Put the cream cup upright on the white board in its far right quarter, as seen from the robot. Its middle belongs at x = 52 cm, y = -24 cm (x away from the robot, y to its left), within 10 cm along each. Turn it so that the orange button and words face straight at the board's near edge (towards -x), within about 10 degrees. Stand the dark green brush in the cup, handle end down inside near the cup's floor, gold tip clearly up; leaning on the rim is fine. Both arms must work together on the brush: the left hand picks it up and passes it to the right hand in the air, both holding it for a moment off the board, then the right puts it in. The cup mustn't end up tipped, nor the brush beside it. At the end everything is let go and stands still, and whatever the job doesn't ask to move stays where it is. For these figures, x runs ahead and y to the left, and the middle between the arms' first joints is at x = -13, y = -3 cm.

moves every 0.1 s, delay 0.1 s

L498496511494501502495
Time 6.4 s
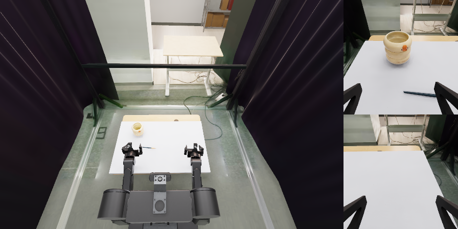C552 R551767385501537593600499499099e561777268 L434763385497535594600498503099e426777269

L494492519488501505494
L491478539485502509485
L489476548479503512488
L487481554476503513483
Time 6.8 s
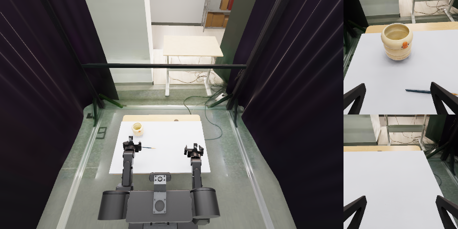C552 R551767385501537593600499499099e561777268 L433761393498555583600505499085e422774285

L486487555475502513489
L486500552473502513484
L486506551472502513490
L485515547472502512486
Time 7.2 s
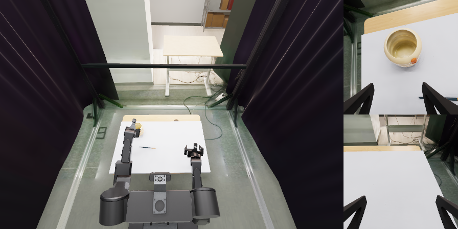C552 R551767385501537593600499499099e561777268 L430756413491580559597520489062e415759319

L484519545473502511491e456411562
L466523535478499518495e483432546
L476526528482497509500
L490524516488498505500
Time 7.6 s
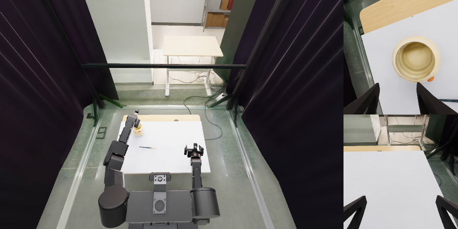C552 R551767385501537593600499499099e561777268 L425760430481592533594527478050e405732341

L499523508491499503500
L498512503496499502500
L496500502
L498496502
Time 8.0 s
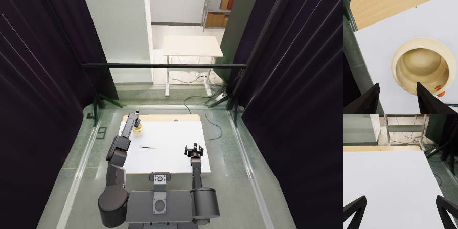C552 R551767385501537593600499499099e561777268 L424768433479595523593527476050e409727346

L499497501
L499497501
L499497501
L500498501
L500498501
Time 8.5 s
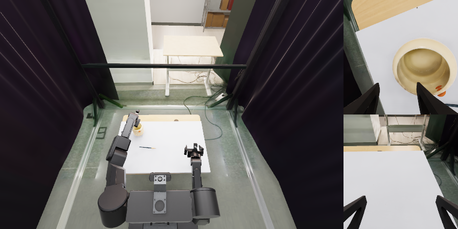C552 R551767385501537593600499499099e561777268 L423767433478595523593527476050e409727346

hold
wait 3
L499509504
L497519508
L494531507498500500496
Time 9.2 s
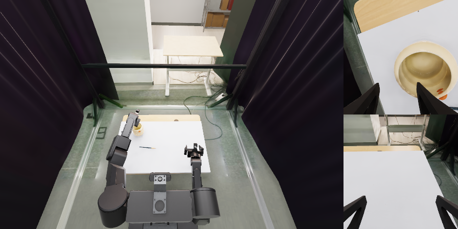C552 R551767385501537593600499499099e561777268 L423768435478594525593528477050e410726347

L491538505497500501500
L490533502496499501495
L492526500497498500500
L495516501
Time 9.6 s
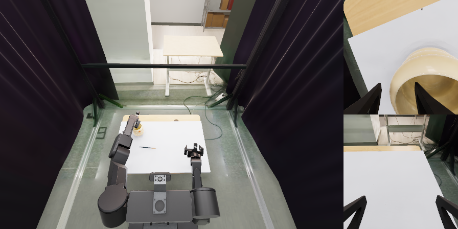C552 R551767385501537593600499499099e561777268 L421780438478594525593528476044e414724349

L496510499
L498506499498500500491
L499503500499500500491
hold
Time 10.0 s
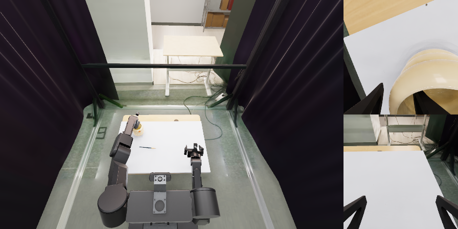C552 R551767385501537593600499499099e561777268 L419783438478595524593528476037e415723350

hold
L501502499
L501502499
L501502499500500500466
L500502499500500500466
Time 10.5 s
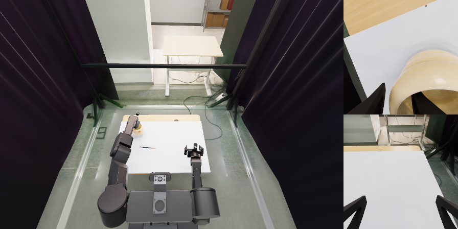C552 R551767385501537593600499499099e561777268 L420783438478595524593528476027e415723351

L500502499500500500481
L500502499500500500484
L500502499499500500484
L500501499500500500484
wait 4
L501491499
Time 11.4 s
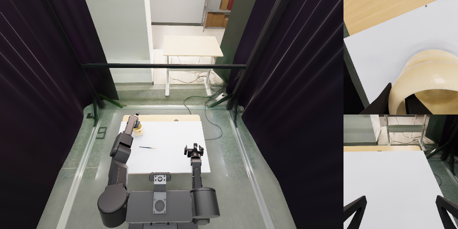C552 R551767385501537593600499499099e561777268 L420783438478595524593528476017e415723350

L503482499
L522475499502506499490
L534471497502509499490
L551476495503512498490
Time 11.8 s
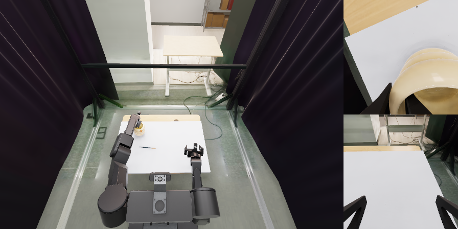C552 R551767385501537593600499499099e561777268 L425778437477595522592529473017e416724350

L563482493503514498490
L571490490502515498490
L580495488502516498490
L578495487502516498490
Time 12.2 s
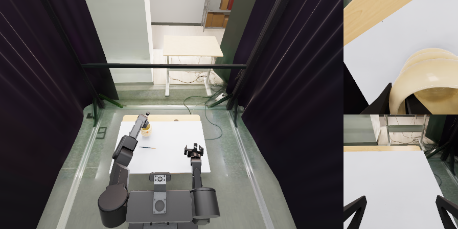C552 R551767385501537593600499499099e561777268 L445773433480595526586529459017e420729349

L573495487502516498490
L565499488502514498490
L561503488501513499490
L551508489500510499490e523499503
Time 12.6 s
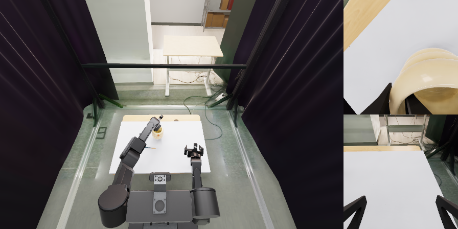C552 R551767385501537593600499499099e561777268 L471774428487595530577529443017e430732350

L541512491500508499490
L523513494499505500490
L512511496499502500490
L505505498
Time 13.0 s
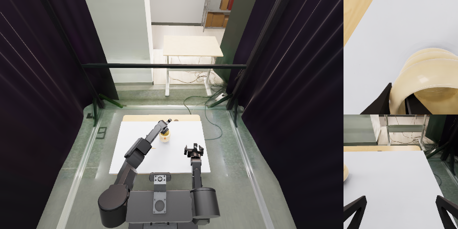C552 R551767385501537593600499499099e561777268 L485778425491595531571528436017e438732350

L504502499
L504500500
L504500499
L504500499
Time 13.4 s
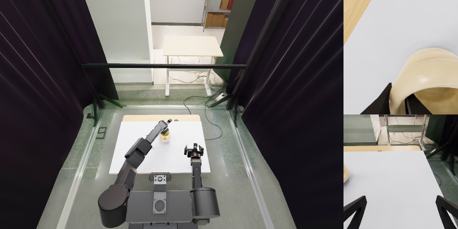C552 R551767385501537593600499499099e561777268 L486779426490595531571529436017e438732350

L504499499
L503499500
L503500500
hold
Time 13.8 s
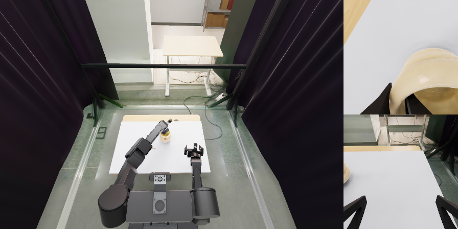C552 R551767385501537593600499499099e561777268 L486779425491595531571528435017e438732350

hold
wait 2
L499503500
L499506500
L499505500
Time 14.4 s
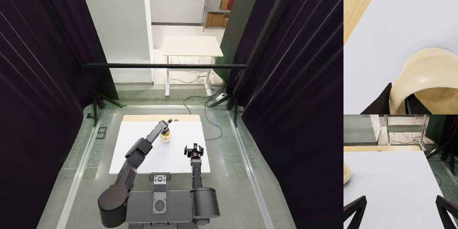C552 R551767385501537593600499499099e561777268 L487779426491594532571528435016e439732350

L500506499
L501507499
L501509498
L500510498e498496502
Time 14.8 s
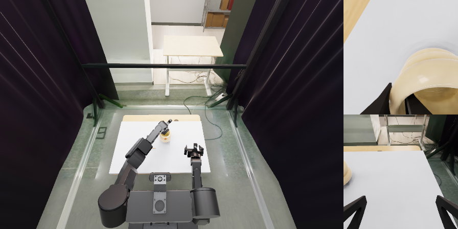C552 R551767385501537593600499499099e561777268 L487781426491594532571528435017e439732350

L500510498e498495503
L496511499
L500500500500500500490
L500500500
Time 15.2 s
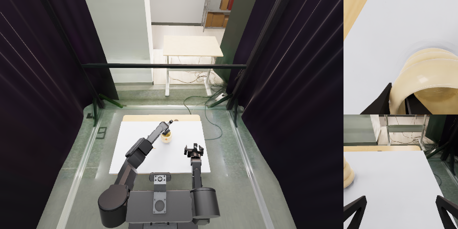C552 R551767385501537593600499499099e561777268 L489782426492594533570529435017e439731351

hold
L500502499
L500502499500500500530
L500502499500500500530
L500501499500501500525
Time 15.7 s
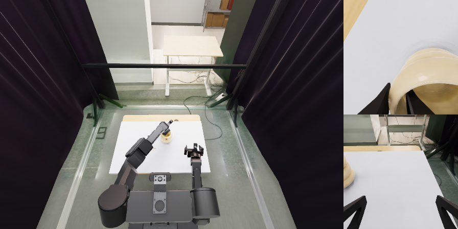C552 R551767385501537593600499499099e561777268 L489782426492594533570529435029e439731351

L499500500500500500507
hold
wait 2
L500486495
L502472491
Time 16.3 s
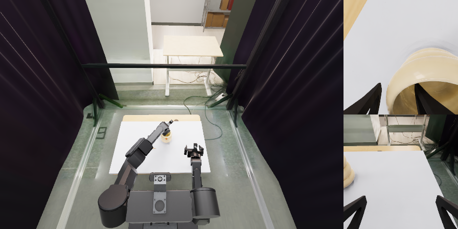C552 R551767385501537593600499499099e561777268 L489782425491594532570529435045e439731351

L508456488502502498500
L504451487
L501466495502500497500
L501485501502500498500e493494503
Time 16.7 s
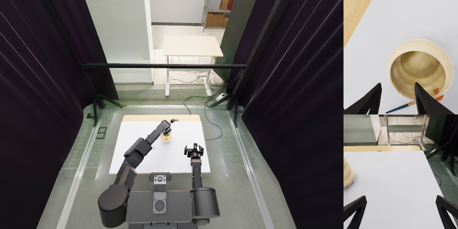C552 R551767385501537593600499499099e561777268 L492769419491595531569528434045e437731351

L498497502e495495502
L493496504
L494494505
L494494505
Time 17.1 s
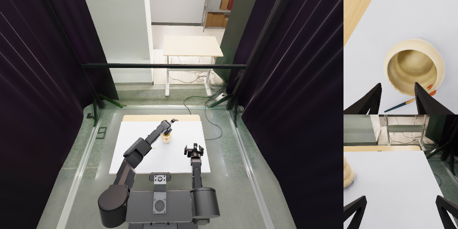C552 R551767385501537593600499499099e561777268 L492768418493595531570527434045e436731351

L496495504
L498497502
hold
hold
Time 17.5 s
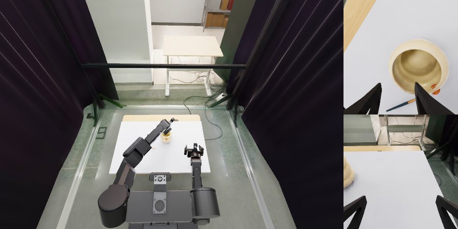C552 R551767385501537593600499499099e561777268 L491767419492595532570528434045e435730351

hold
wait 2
R491495507495497497495 L491501494498506500500
R483491514490495493495 L483501488496511500500
R470475528488491489488 L467503483494516502493
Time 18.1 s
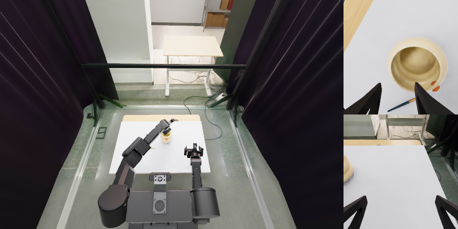C552 R550769385501544590600497500096e561777272 L490767418495595530567525430045e432729351

R463470534484488487490 L459505478493523504493
R460471538482487485484 L456507477493525504491
R461478538480487484490 L457512475492525503500
R460489537478486484487 L459520474491524503494e460478494
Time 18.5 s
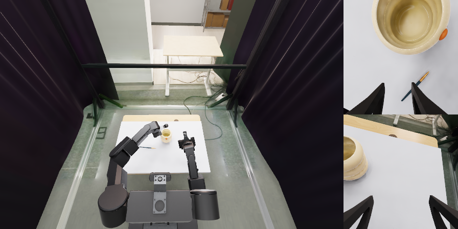C552 R535759396499567574596480520076e561772300 L474769408501598519539517409035e414725348

R460498538482486485492 L459527474491524503500e466474496
R471501523486492492495 L469517487496514506500
R470507518481493491491e586369596 L477519488495510503500
R491510525478489473491e556355598 L478527482493517501500
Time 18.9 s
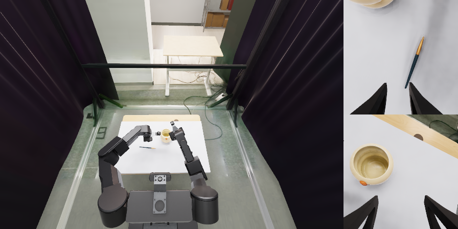C552 R515757406492583556588480542063e562754329 L460777400502600509511509401030e401719346

R488508540476490471489e498370588 L473534483493513503500e492491499
R478511543477490474494e452402567 L468536488495506504500e492493498
R481518537485494480500 L476525493497504505500
R479528522486498489500 L490515496498501501500
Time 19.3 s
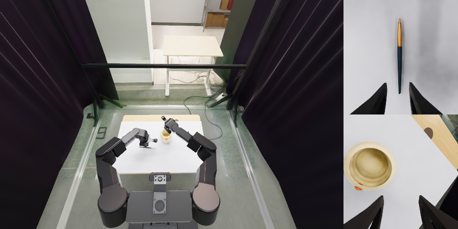C552 R507758419512594532572470563050e567714356 L452787393502600502492502400030e399717345

R488527512490499493500 L496510498
R494514511495501496500e471482508 L497508497
R499501508e486481506 L498506498
R503494508502500496500 L498506498
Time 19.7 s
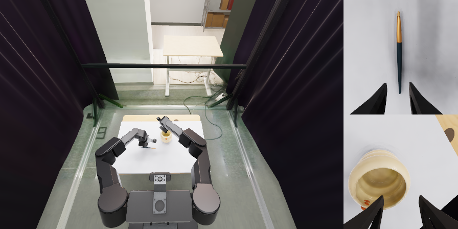C552 R502768422518596519567474569050e552710361 L451789393502600502491502400030e399717345

R497498502 L498506498
R496500501 L498506497
R496500500 L499504499
R495500500 L500503498
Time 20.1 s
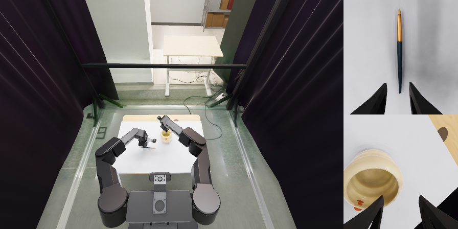C552 R503767424520596520568472568050e551707361 L451789394501600502491502400030e399717345

R496499500 L500503498
R498499500 L501503498
L501502498
L501502498
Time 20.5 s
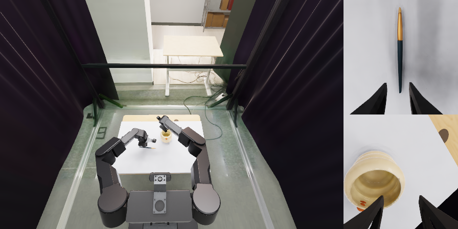C552 R502767423519596520567472569050e550707361 L450789394501600502491502400030e399717345

L501502498
hold
hold
hold
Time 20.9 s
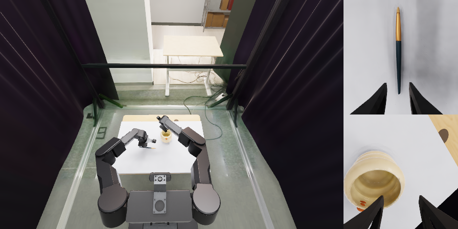C552 R502767423520596520567472569050e550707361 L450790393501600501491501400030e399717345

hold
R503509501
R505519502
R508531502499501499495
R508540501498501499495
R505538498497501499495e487508499
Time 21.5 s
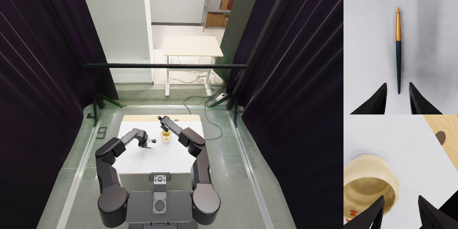C552 R504772427519595523567470568047e549708361 L450790393501600501491501400030e399717345

R504530498497501499500e488504500
R504517500
R502511500
R500507499499500500491
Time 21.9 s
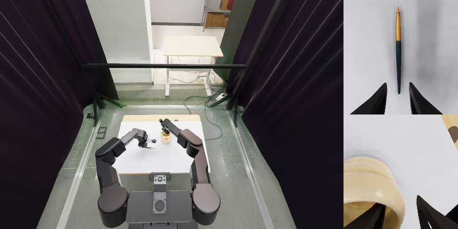C552 R506781427520596521567471568043e546710361 L450790393501600501491501400030e399717345

R498505497499500500491
R498505497499500500495
R497505497
R497505497
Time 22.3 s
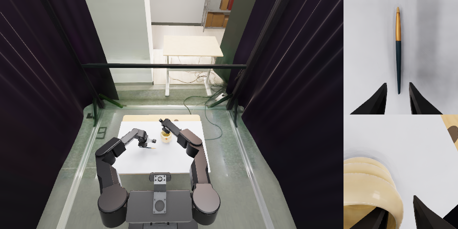C552 R506781427520596521567471568034e545710361 L450790393501600501491501400030e399717345

R497504497
R498504497499500501466
R499504497500500501466
R500503498500500500481
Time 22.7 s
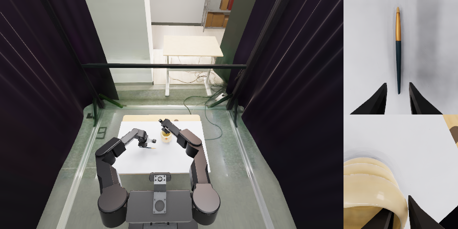C552 R505782427520596521567471568017e545710361 L450790393501600501491501400030e399717345

R501502498500500500485
R501503498499500500485
R501503499500500500485
R501503499
R501503499
R501503499
R501503499
R501503499
R501503499
R501503499
R501503499
R502494498
R504486498499500501490
R517478503
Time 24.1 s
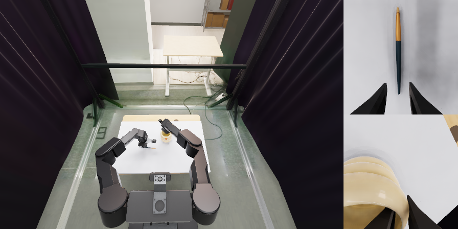C552 R504781426521596520567471568015e546710361 L450790393501600501491501400030e399717345

R536473510
R558472519502504500490
R566471525503505500490
R566476524503504501490
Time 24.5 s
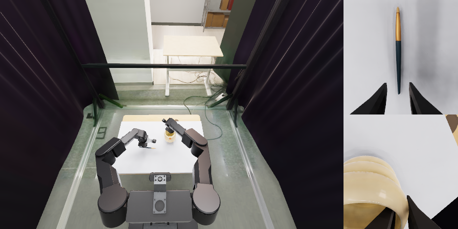C552 R517778426521596518565473571015e555708360 L450790393501600501491501400030e399717345

R565483523503504501490
R565490521502505500490e523483497
R565492521502506500490
R555494519503505498490
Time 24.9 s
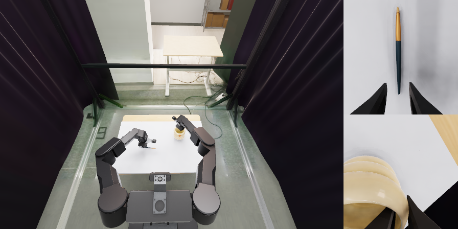C552 R537778432518597518566474570015e565705359 L450790393501600501491501400030e399717345

R547499515502505499490
R533499511502503499490
R524498509502504498490
R512495507
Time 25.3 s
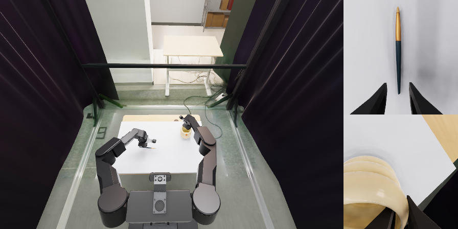C552 R550780436519596519568473568015e566704359 L450790393501600501491501400030e399717345

R508493505
R504492504
R502492504
R502492504
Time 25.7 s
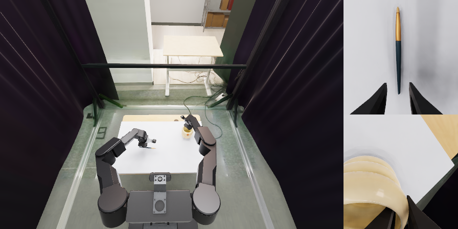C552 R553781436520596518569473567015e565704359 L450790393501600501491501400030e399717345

R502492504
R502492504
R502492504
R501493504
R500495503
R500498502
hold
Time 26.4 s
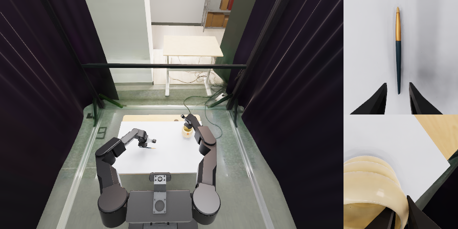C552 R553779438520596519569472566015e565703359 L450790393501600501491501400030e399717345

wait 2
R501502501500498500490
R499504502500496500490
R499506501
R496507501
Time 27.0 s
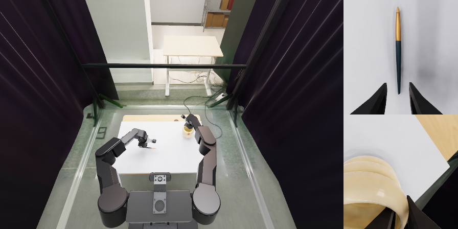C552 R555780438520596520568472568015e565703360 L450790393501600501491501400030e399717345

R493509500
R493511499
R495513497
R496515496
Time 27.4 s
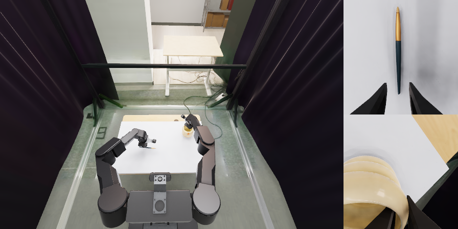C552 R554781439520596521567471568015e563703360 L450790393501600501491501400030e399717345

R500500500500500500490
R500500500
R499503498
R497503498
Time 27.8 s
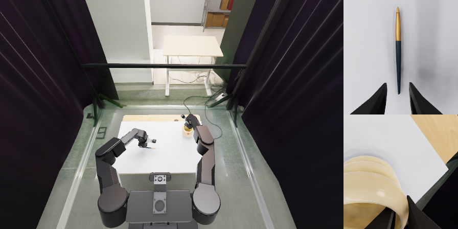C552 R554781440520596521567471568015e562703360 L450790393501600501491501400030e399717345

R498503498499499501531
R498503498499499501531
R500503499500500500526
R501504498500500500506
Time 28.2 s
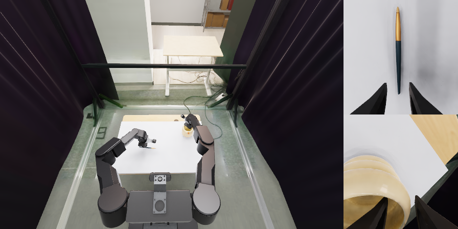C552 R554780440519596522567471568041e562703360 L450790393501600501491501400030e399717345

R499505497
R498505497
R500503499
R497488496
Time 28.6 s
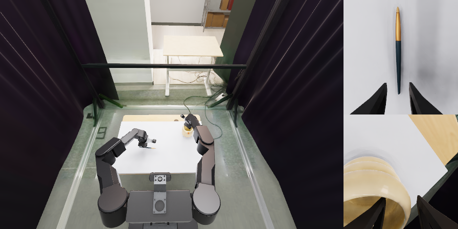C552 R553780440519596522567471568044e563703360 L450790393501600501491501400030e399717345

R495474492
R490459492
R490447494
R489460500503498502500
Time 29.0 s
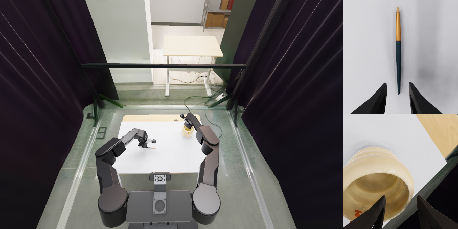C552 R552772435522596519567471568044e570701358 L450790393501600501491501400030e399717345

R492482502502498502500
R499499500
R500503499
R501503499
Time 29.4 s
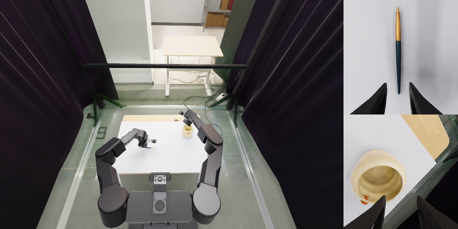C552 R550764436520595522566470569044e574696358 L450790393501600501491501400030e399717345

R501502499
R500502499
hold
hold
hold
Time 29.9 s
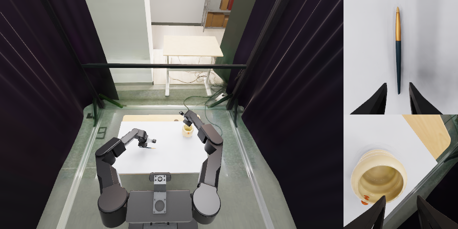C552 R550764436520596522566471569044e574697358 L450790393501600501491501400030e399717345

hold
L500503500
L501506500
L501508499499501501500
L501509499
L502509501
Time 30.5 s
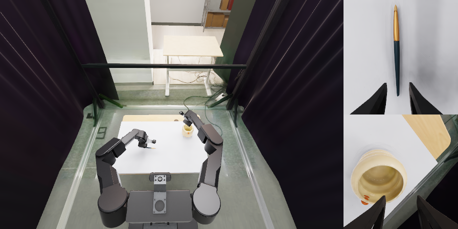C552 R550764436520596522566471569044e574697358 L450791393501600501491501400030e399718345

L504509500
L502507499
L501507499
L501508500
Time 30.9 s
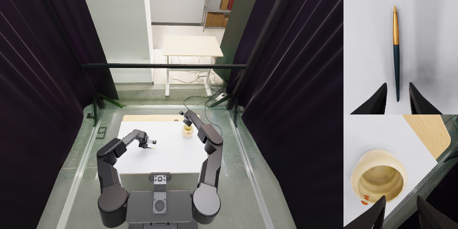C552 R550764436520596522566471569044e574697358 L451794393501600500491500400030e400719345

L501510500
L502510500
L502510500
L501509501
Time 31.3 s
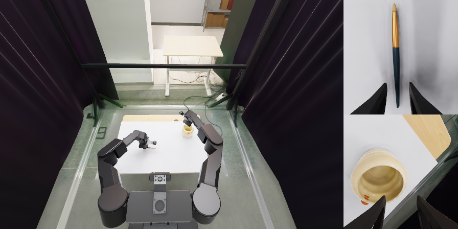C552 R550764436520596522566471569044e574697358 L451797393501600501491501400030e401720345

L501509500
L501509500
L501510500
L500500500
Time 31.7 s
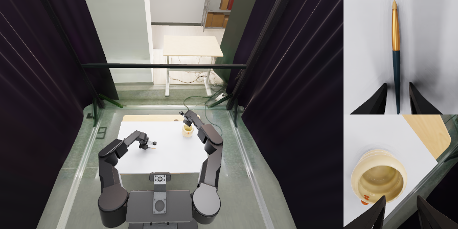C552 R550764436520596522566471569044e574697358 L451799393501600501490501400030e402721345

L500500500500500500500
hold
hold
L499501500500500500471
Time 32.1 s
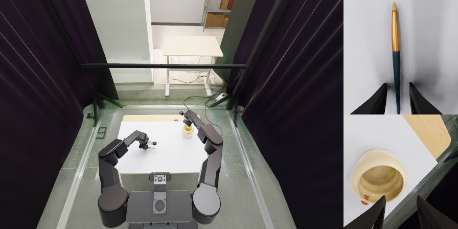C552 R550764436520596522566471569044e574697358 L451799393501600501490501401030e402721345

L499500500500500500471
L499500501500500501485
hold
hold
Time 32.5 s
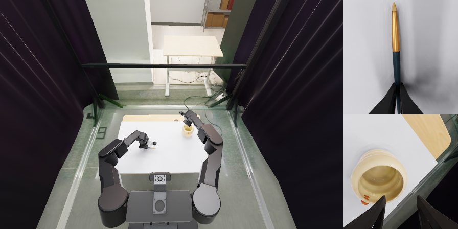C552 R550764436520596522566471569044e575697357 L451799393502600501490501401006e402721345

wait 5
R494497493503500506500 L500491501
R487493487505500512500 L500482500
R481489475508497518500 L509465502501500493496
R476485470511498523500 L518451502501501487496
R469482464512496526495 L522438508502501481496
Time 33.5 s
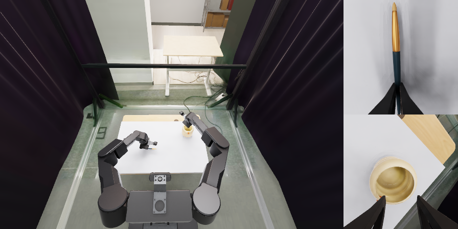C552 R544762431501595530573479565044e585700352 L454795390506600496491496400006e401720345

R465480462513495527495 L529432512503500477496
R463479460513496527494 L534439509502499474496
R466479460513497526500 L536446505501500473496
R466479459513496526500 L535454503500500472496
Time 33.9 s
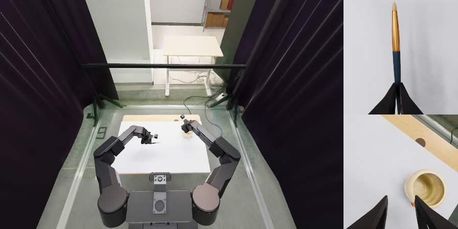C552 R531755418464581546577498564037e601709339 L467774392538592495491498400006e396716344

R467479459513497527500 L536459503500499471496
R469479460512498527500 L537464502499499471496
R469481459512497526500 L536474498497500473496e511527495
R471480462512498525500e504534471 L533481498497500478496e515526497
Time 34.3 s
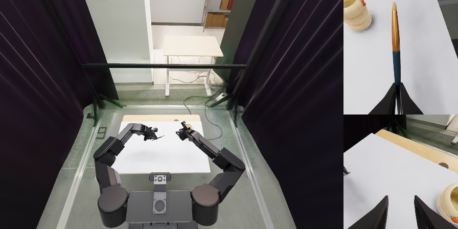C552 R518747404436551557573517567037e608720327 L480758393571570496492502400006e396719343

R473482463511498524500e500535473 L527482501498499481496
R476484469509498520500 L514487502499499488496
R478487474507498516500 L509490503499499492496
R481486483507498512500 L505494501500499495496
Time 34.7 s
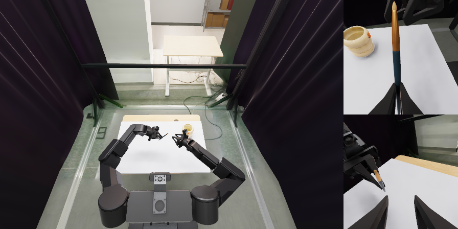C552 R510742392425521563566529569037e609731317 L490752393585553494492501400006e401726342

R484491487504498508500 L503496501
R490494493502499504500 L501497499
R493495496 L501496500
R495495498 L501495500
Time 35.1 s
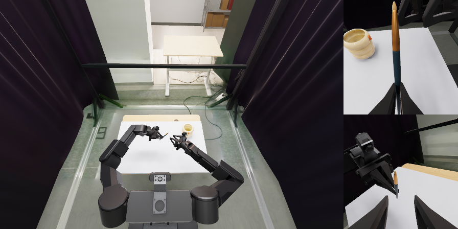C552 R507740388423511562562532571037e608735315 L490752393586551494493500400006e401727342

R495496498 L501496500
R495496498 L501497499
R495496498
R496497498
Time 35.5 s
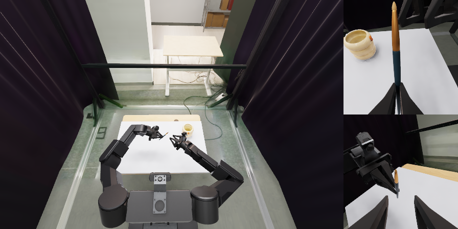C552 R506739388422511562562532572037e608735315 L490752393586550495493501400006e401727342

R498498499
hold
hold
hold
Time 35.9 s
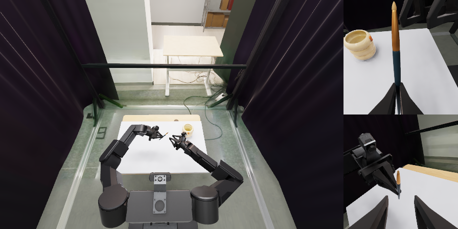C552 R506739388422510562562532572037e607735316 L490751393587550495493501400006e401727342

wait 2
R494499503
R488500507
R481501512
R481501518
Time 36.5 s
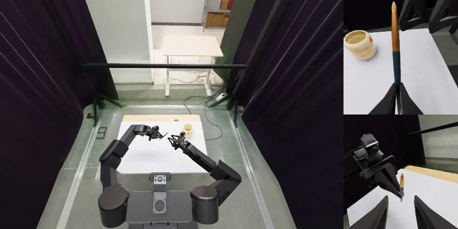C552 R502738389422509562561532572037e605737317 L490751393587550494493501400006e401727342

R483503518500500499493
R486505516500500498493
R492506512499500498495
R495504509
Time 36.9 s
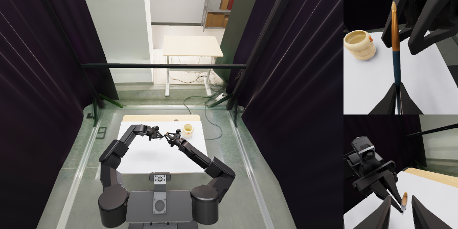C552 R496738394422508562561532573029e599739323 L490751393587550494493501400006e401727342

R498504506499500499471
R499503504500500499471
R500502502500500499486
R500502501500500499495
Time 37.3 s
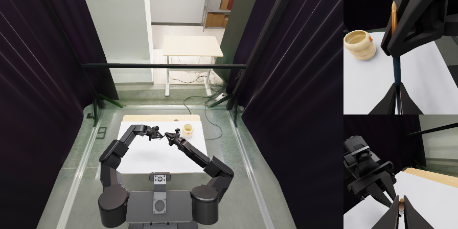C552 R495738396422509562561532572006e597739324 L490751393587550494493501400006e401727342

R500502501500500499495
R500502501500500499495
R500502501
R500502501
R500502501
R500502501
R500502501
R500502500
R500502500
R500502500
R500502500 L500500500500501500524
L500500500500501500524
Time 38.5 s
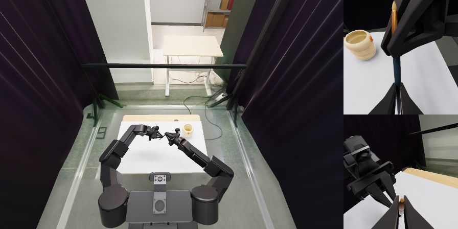C552 R495739396422509562561531573006e597739325 L490751393587550495493501400008e401727342

L500500501500500501518
R501498501 L500500502
R501498501
R501498501
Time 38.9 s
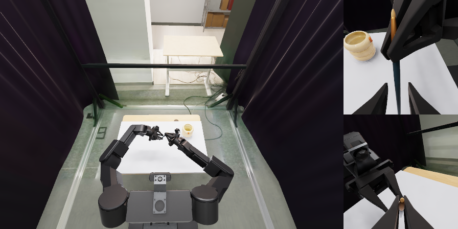C552 R494739396422510562561532572006e597739325 L491751393587549494493501400027e401727342

hold
L492495501
L484491501
R508496509497501495495 L471484504500499500509
R516493519495501490495 L458478508501498501509
R528482534494502486495 L459479510502498502509
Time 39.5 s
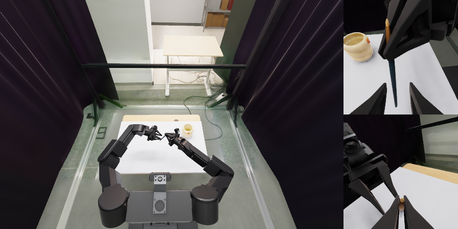C552 R495740397422516560562531572006e597737326 L486748392588548492491499400033e398725341

R538481544492504481495 L468483508502498502505
R549485553492506477495 L480490505
R552489555490506477495 L484493503
R550498555489506477495e496461522 L488494503
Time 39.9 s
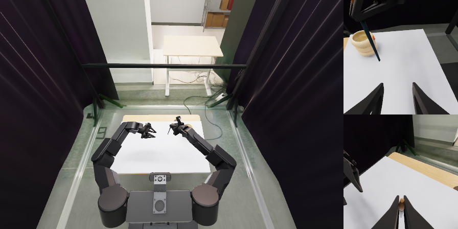C552 R506733412431543558570521568006e598722336 L477743393587549493492500400039e392719340

R551503555490507478495e490466522 L492495504
R547508551491507482495 L494496503
R538510545491504484495 L494496503
R537516539492504486495 L494496503
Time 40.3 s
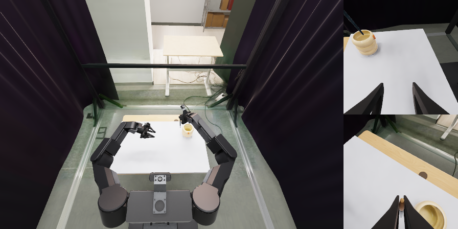C552 R524733431451569553578507562006e596708344 L476742393587549493492500400039e391719339

R539519536494505488495 L494496503
R532527523495504492495 L495497503
R525532515496504495495 L497499502
R515537503497502497495 Le498493501
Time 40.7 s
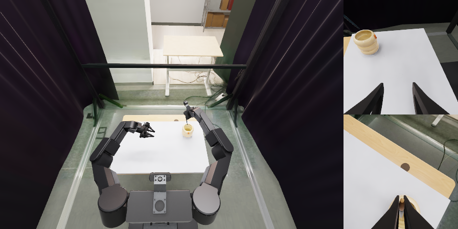C552 R536740443463578550581500559006e590702349 L474741394587549494492501400039e391718339

R508541496 Le498493502
R505548490e500526494 L497502501
R507551489e500527493
R505543491498501502495
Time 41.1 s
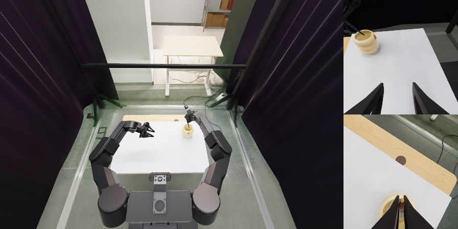C552 R539755442466580550581498559006e589707349 L474741394587549493492501400039e390716340

R504534494
R503527495
R503524495
R501519495
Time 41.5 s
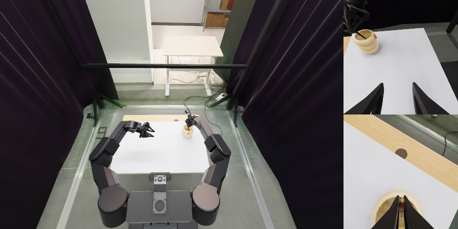C552 R541765441465579550581499558006e589713347 L474741394587549494492501400039e390716340

R500515495
R499509497
R499507497
R498507497
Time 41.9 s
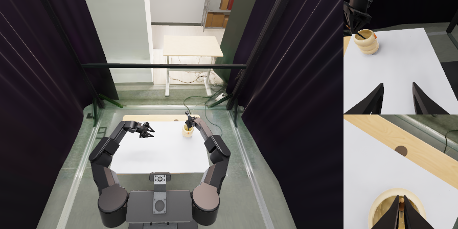C552 R542768440465579550581499558006e589714347 L474741394587550494492501400039e390716340

R499507497
R499507497
R499506497
R500503499
hold
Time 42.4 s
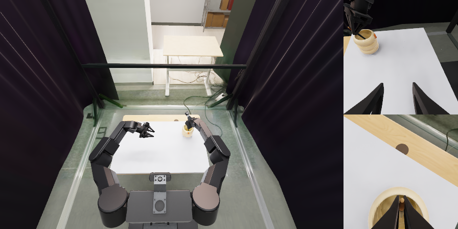C552 R541770440465580549581500558006e589715346 L474742394587550494492501400039e390716340

hold
hold
R499499500500500500530
R499499500500500500530
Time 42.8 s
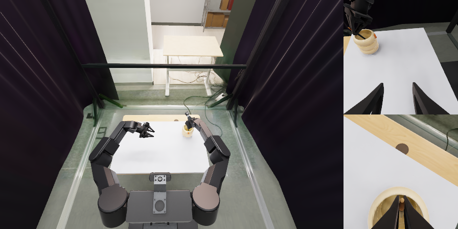C552 R541770440465580549581500558009e589715346 L474742394587550494492501400039e390716340

R499500500500500500522
hold
hold
hold
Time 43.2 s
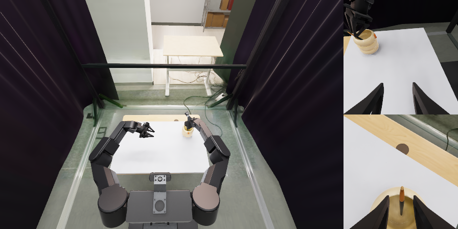C552 R541770440465580549581500558034e589715346 L474742394587550494492501400039e390716340

hold
R503490496
R506482492
R510467487501499500508
R522459484501501500508
R525458487502502501507
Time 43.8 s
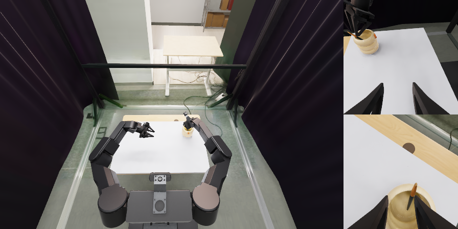C552 R540765435465582546580500560039e592714345 L474742394587550494492501400039e390716340

R518462490
R509471494
R508477497
R511485499
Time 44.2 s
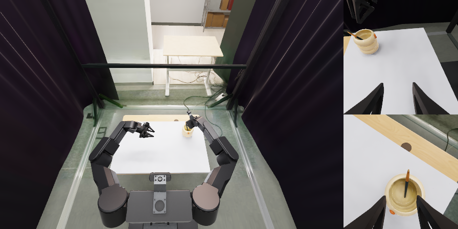C552 R543755431465581547580500560043e599711341 L474742394587550494492501400039e390716340

R512489501
R511490502
R510490502
R510490502
R510490502
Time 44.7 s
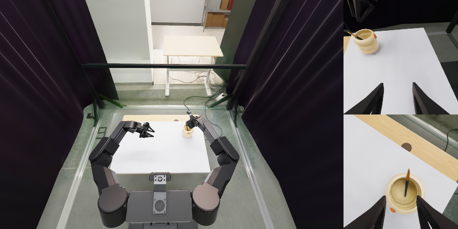C552 R544754430465581547580500560043e600710340 L474742394587550494492501400039e390716340

R509493502
R505497501
hold
hold
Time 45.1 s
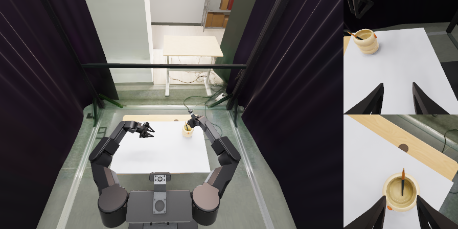C552 R546752431465580548581500559043e601710339 L474742394587550494492501400039e390716340

hold
hold
hold
hold
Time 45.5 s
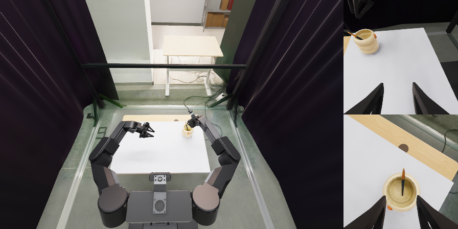C552 R546752431465580548581500559043e601710339 L474742394587550494492501400039e390716340

hold
hold
hold
hold
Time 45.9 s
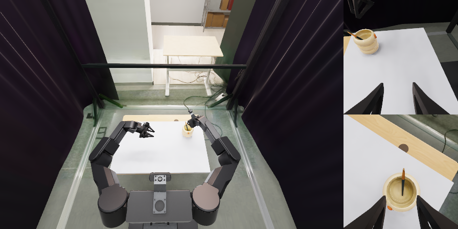C552 R546752431465580548581500559043e601710339 L474742394587550494492501400039e390716340

hold
hold
hold
hold
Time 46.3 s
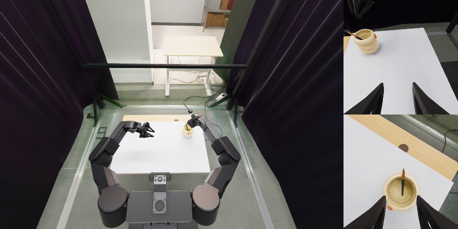C552 R546752431465580548581500559043e601710339 L474742394587550494492501400039e390716340

done
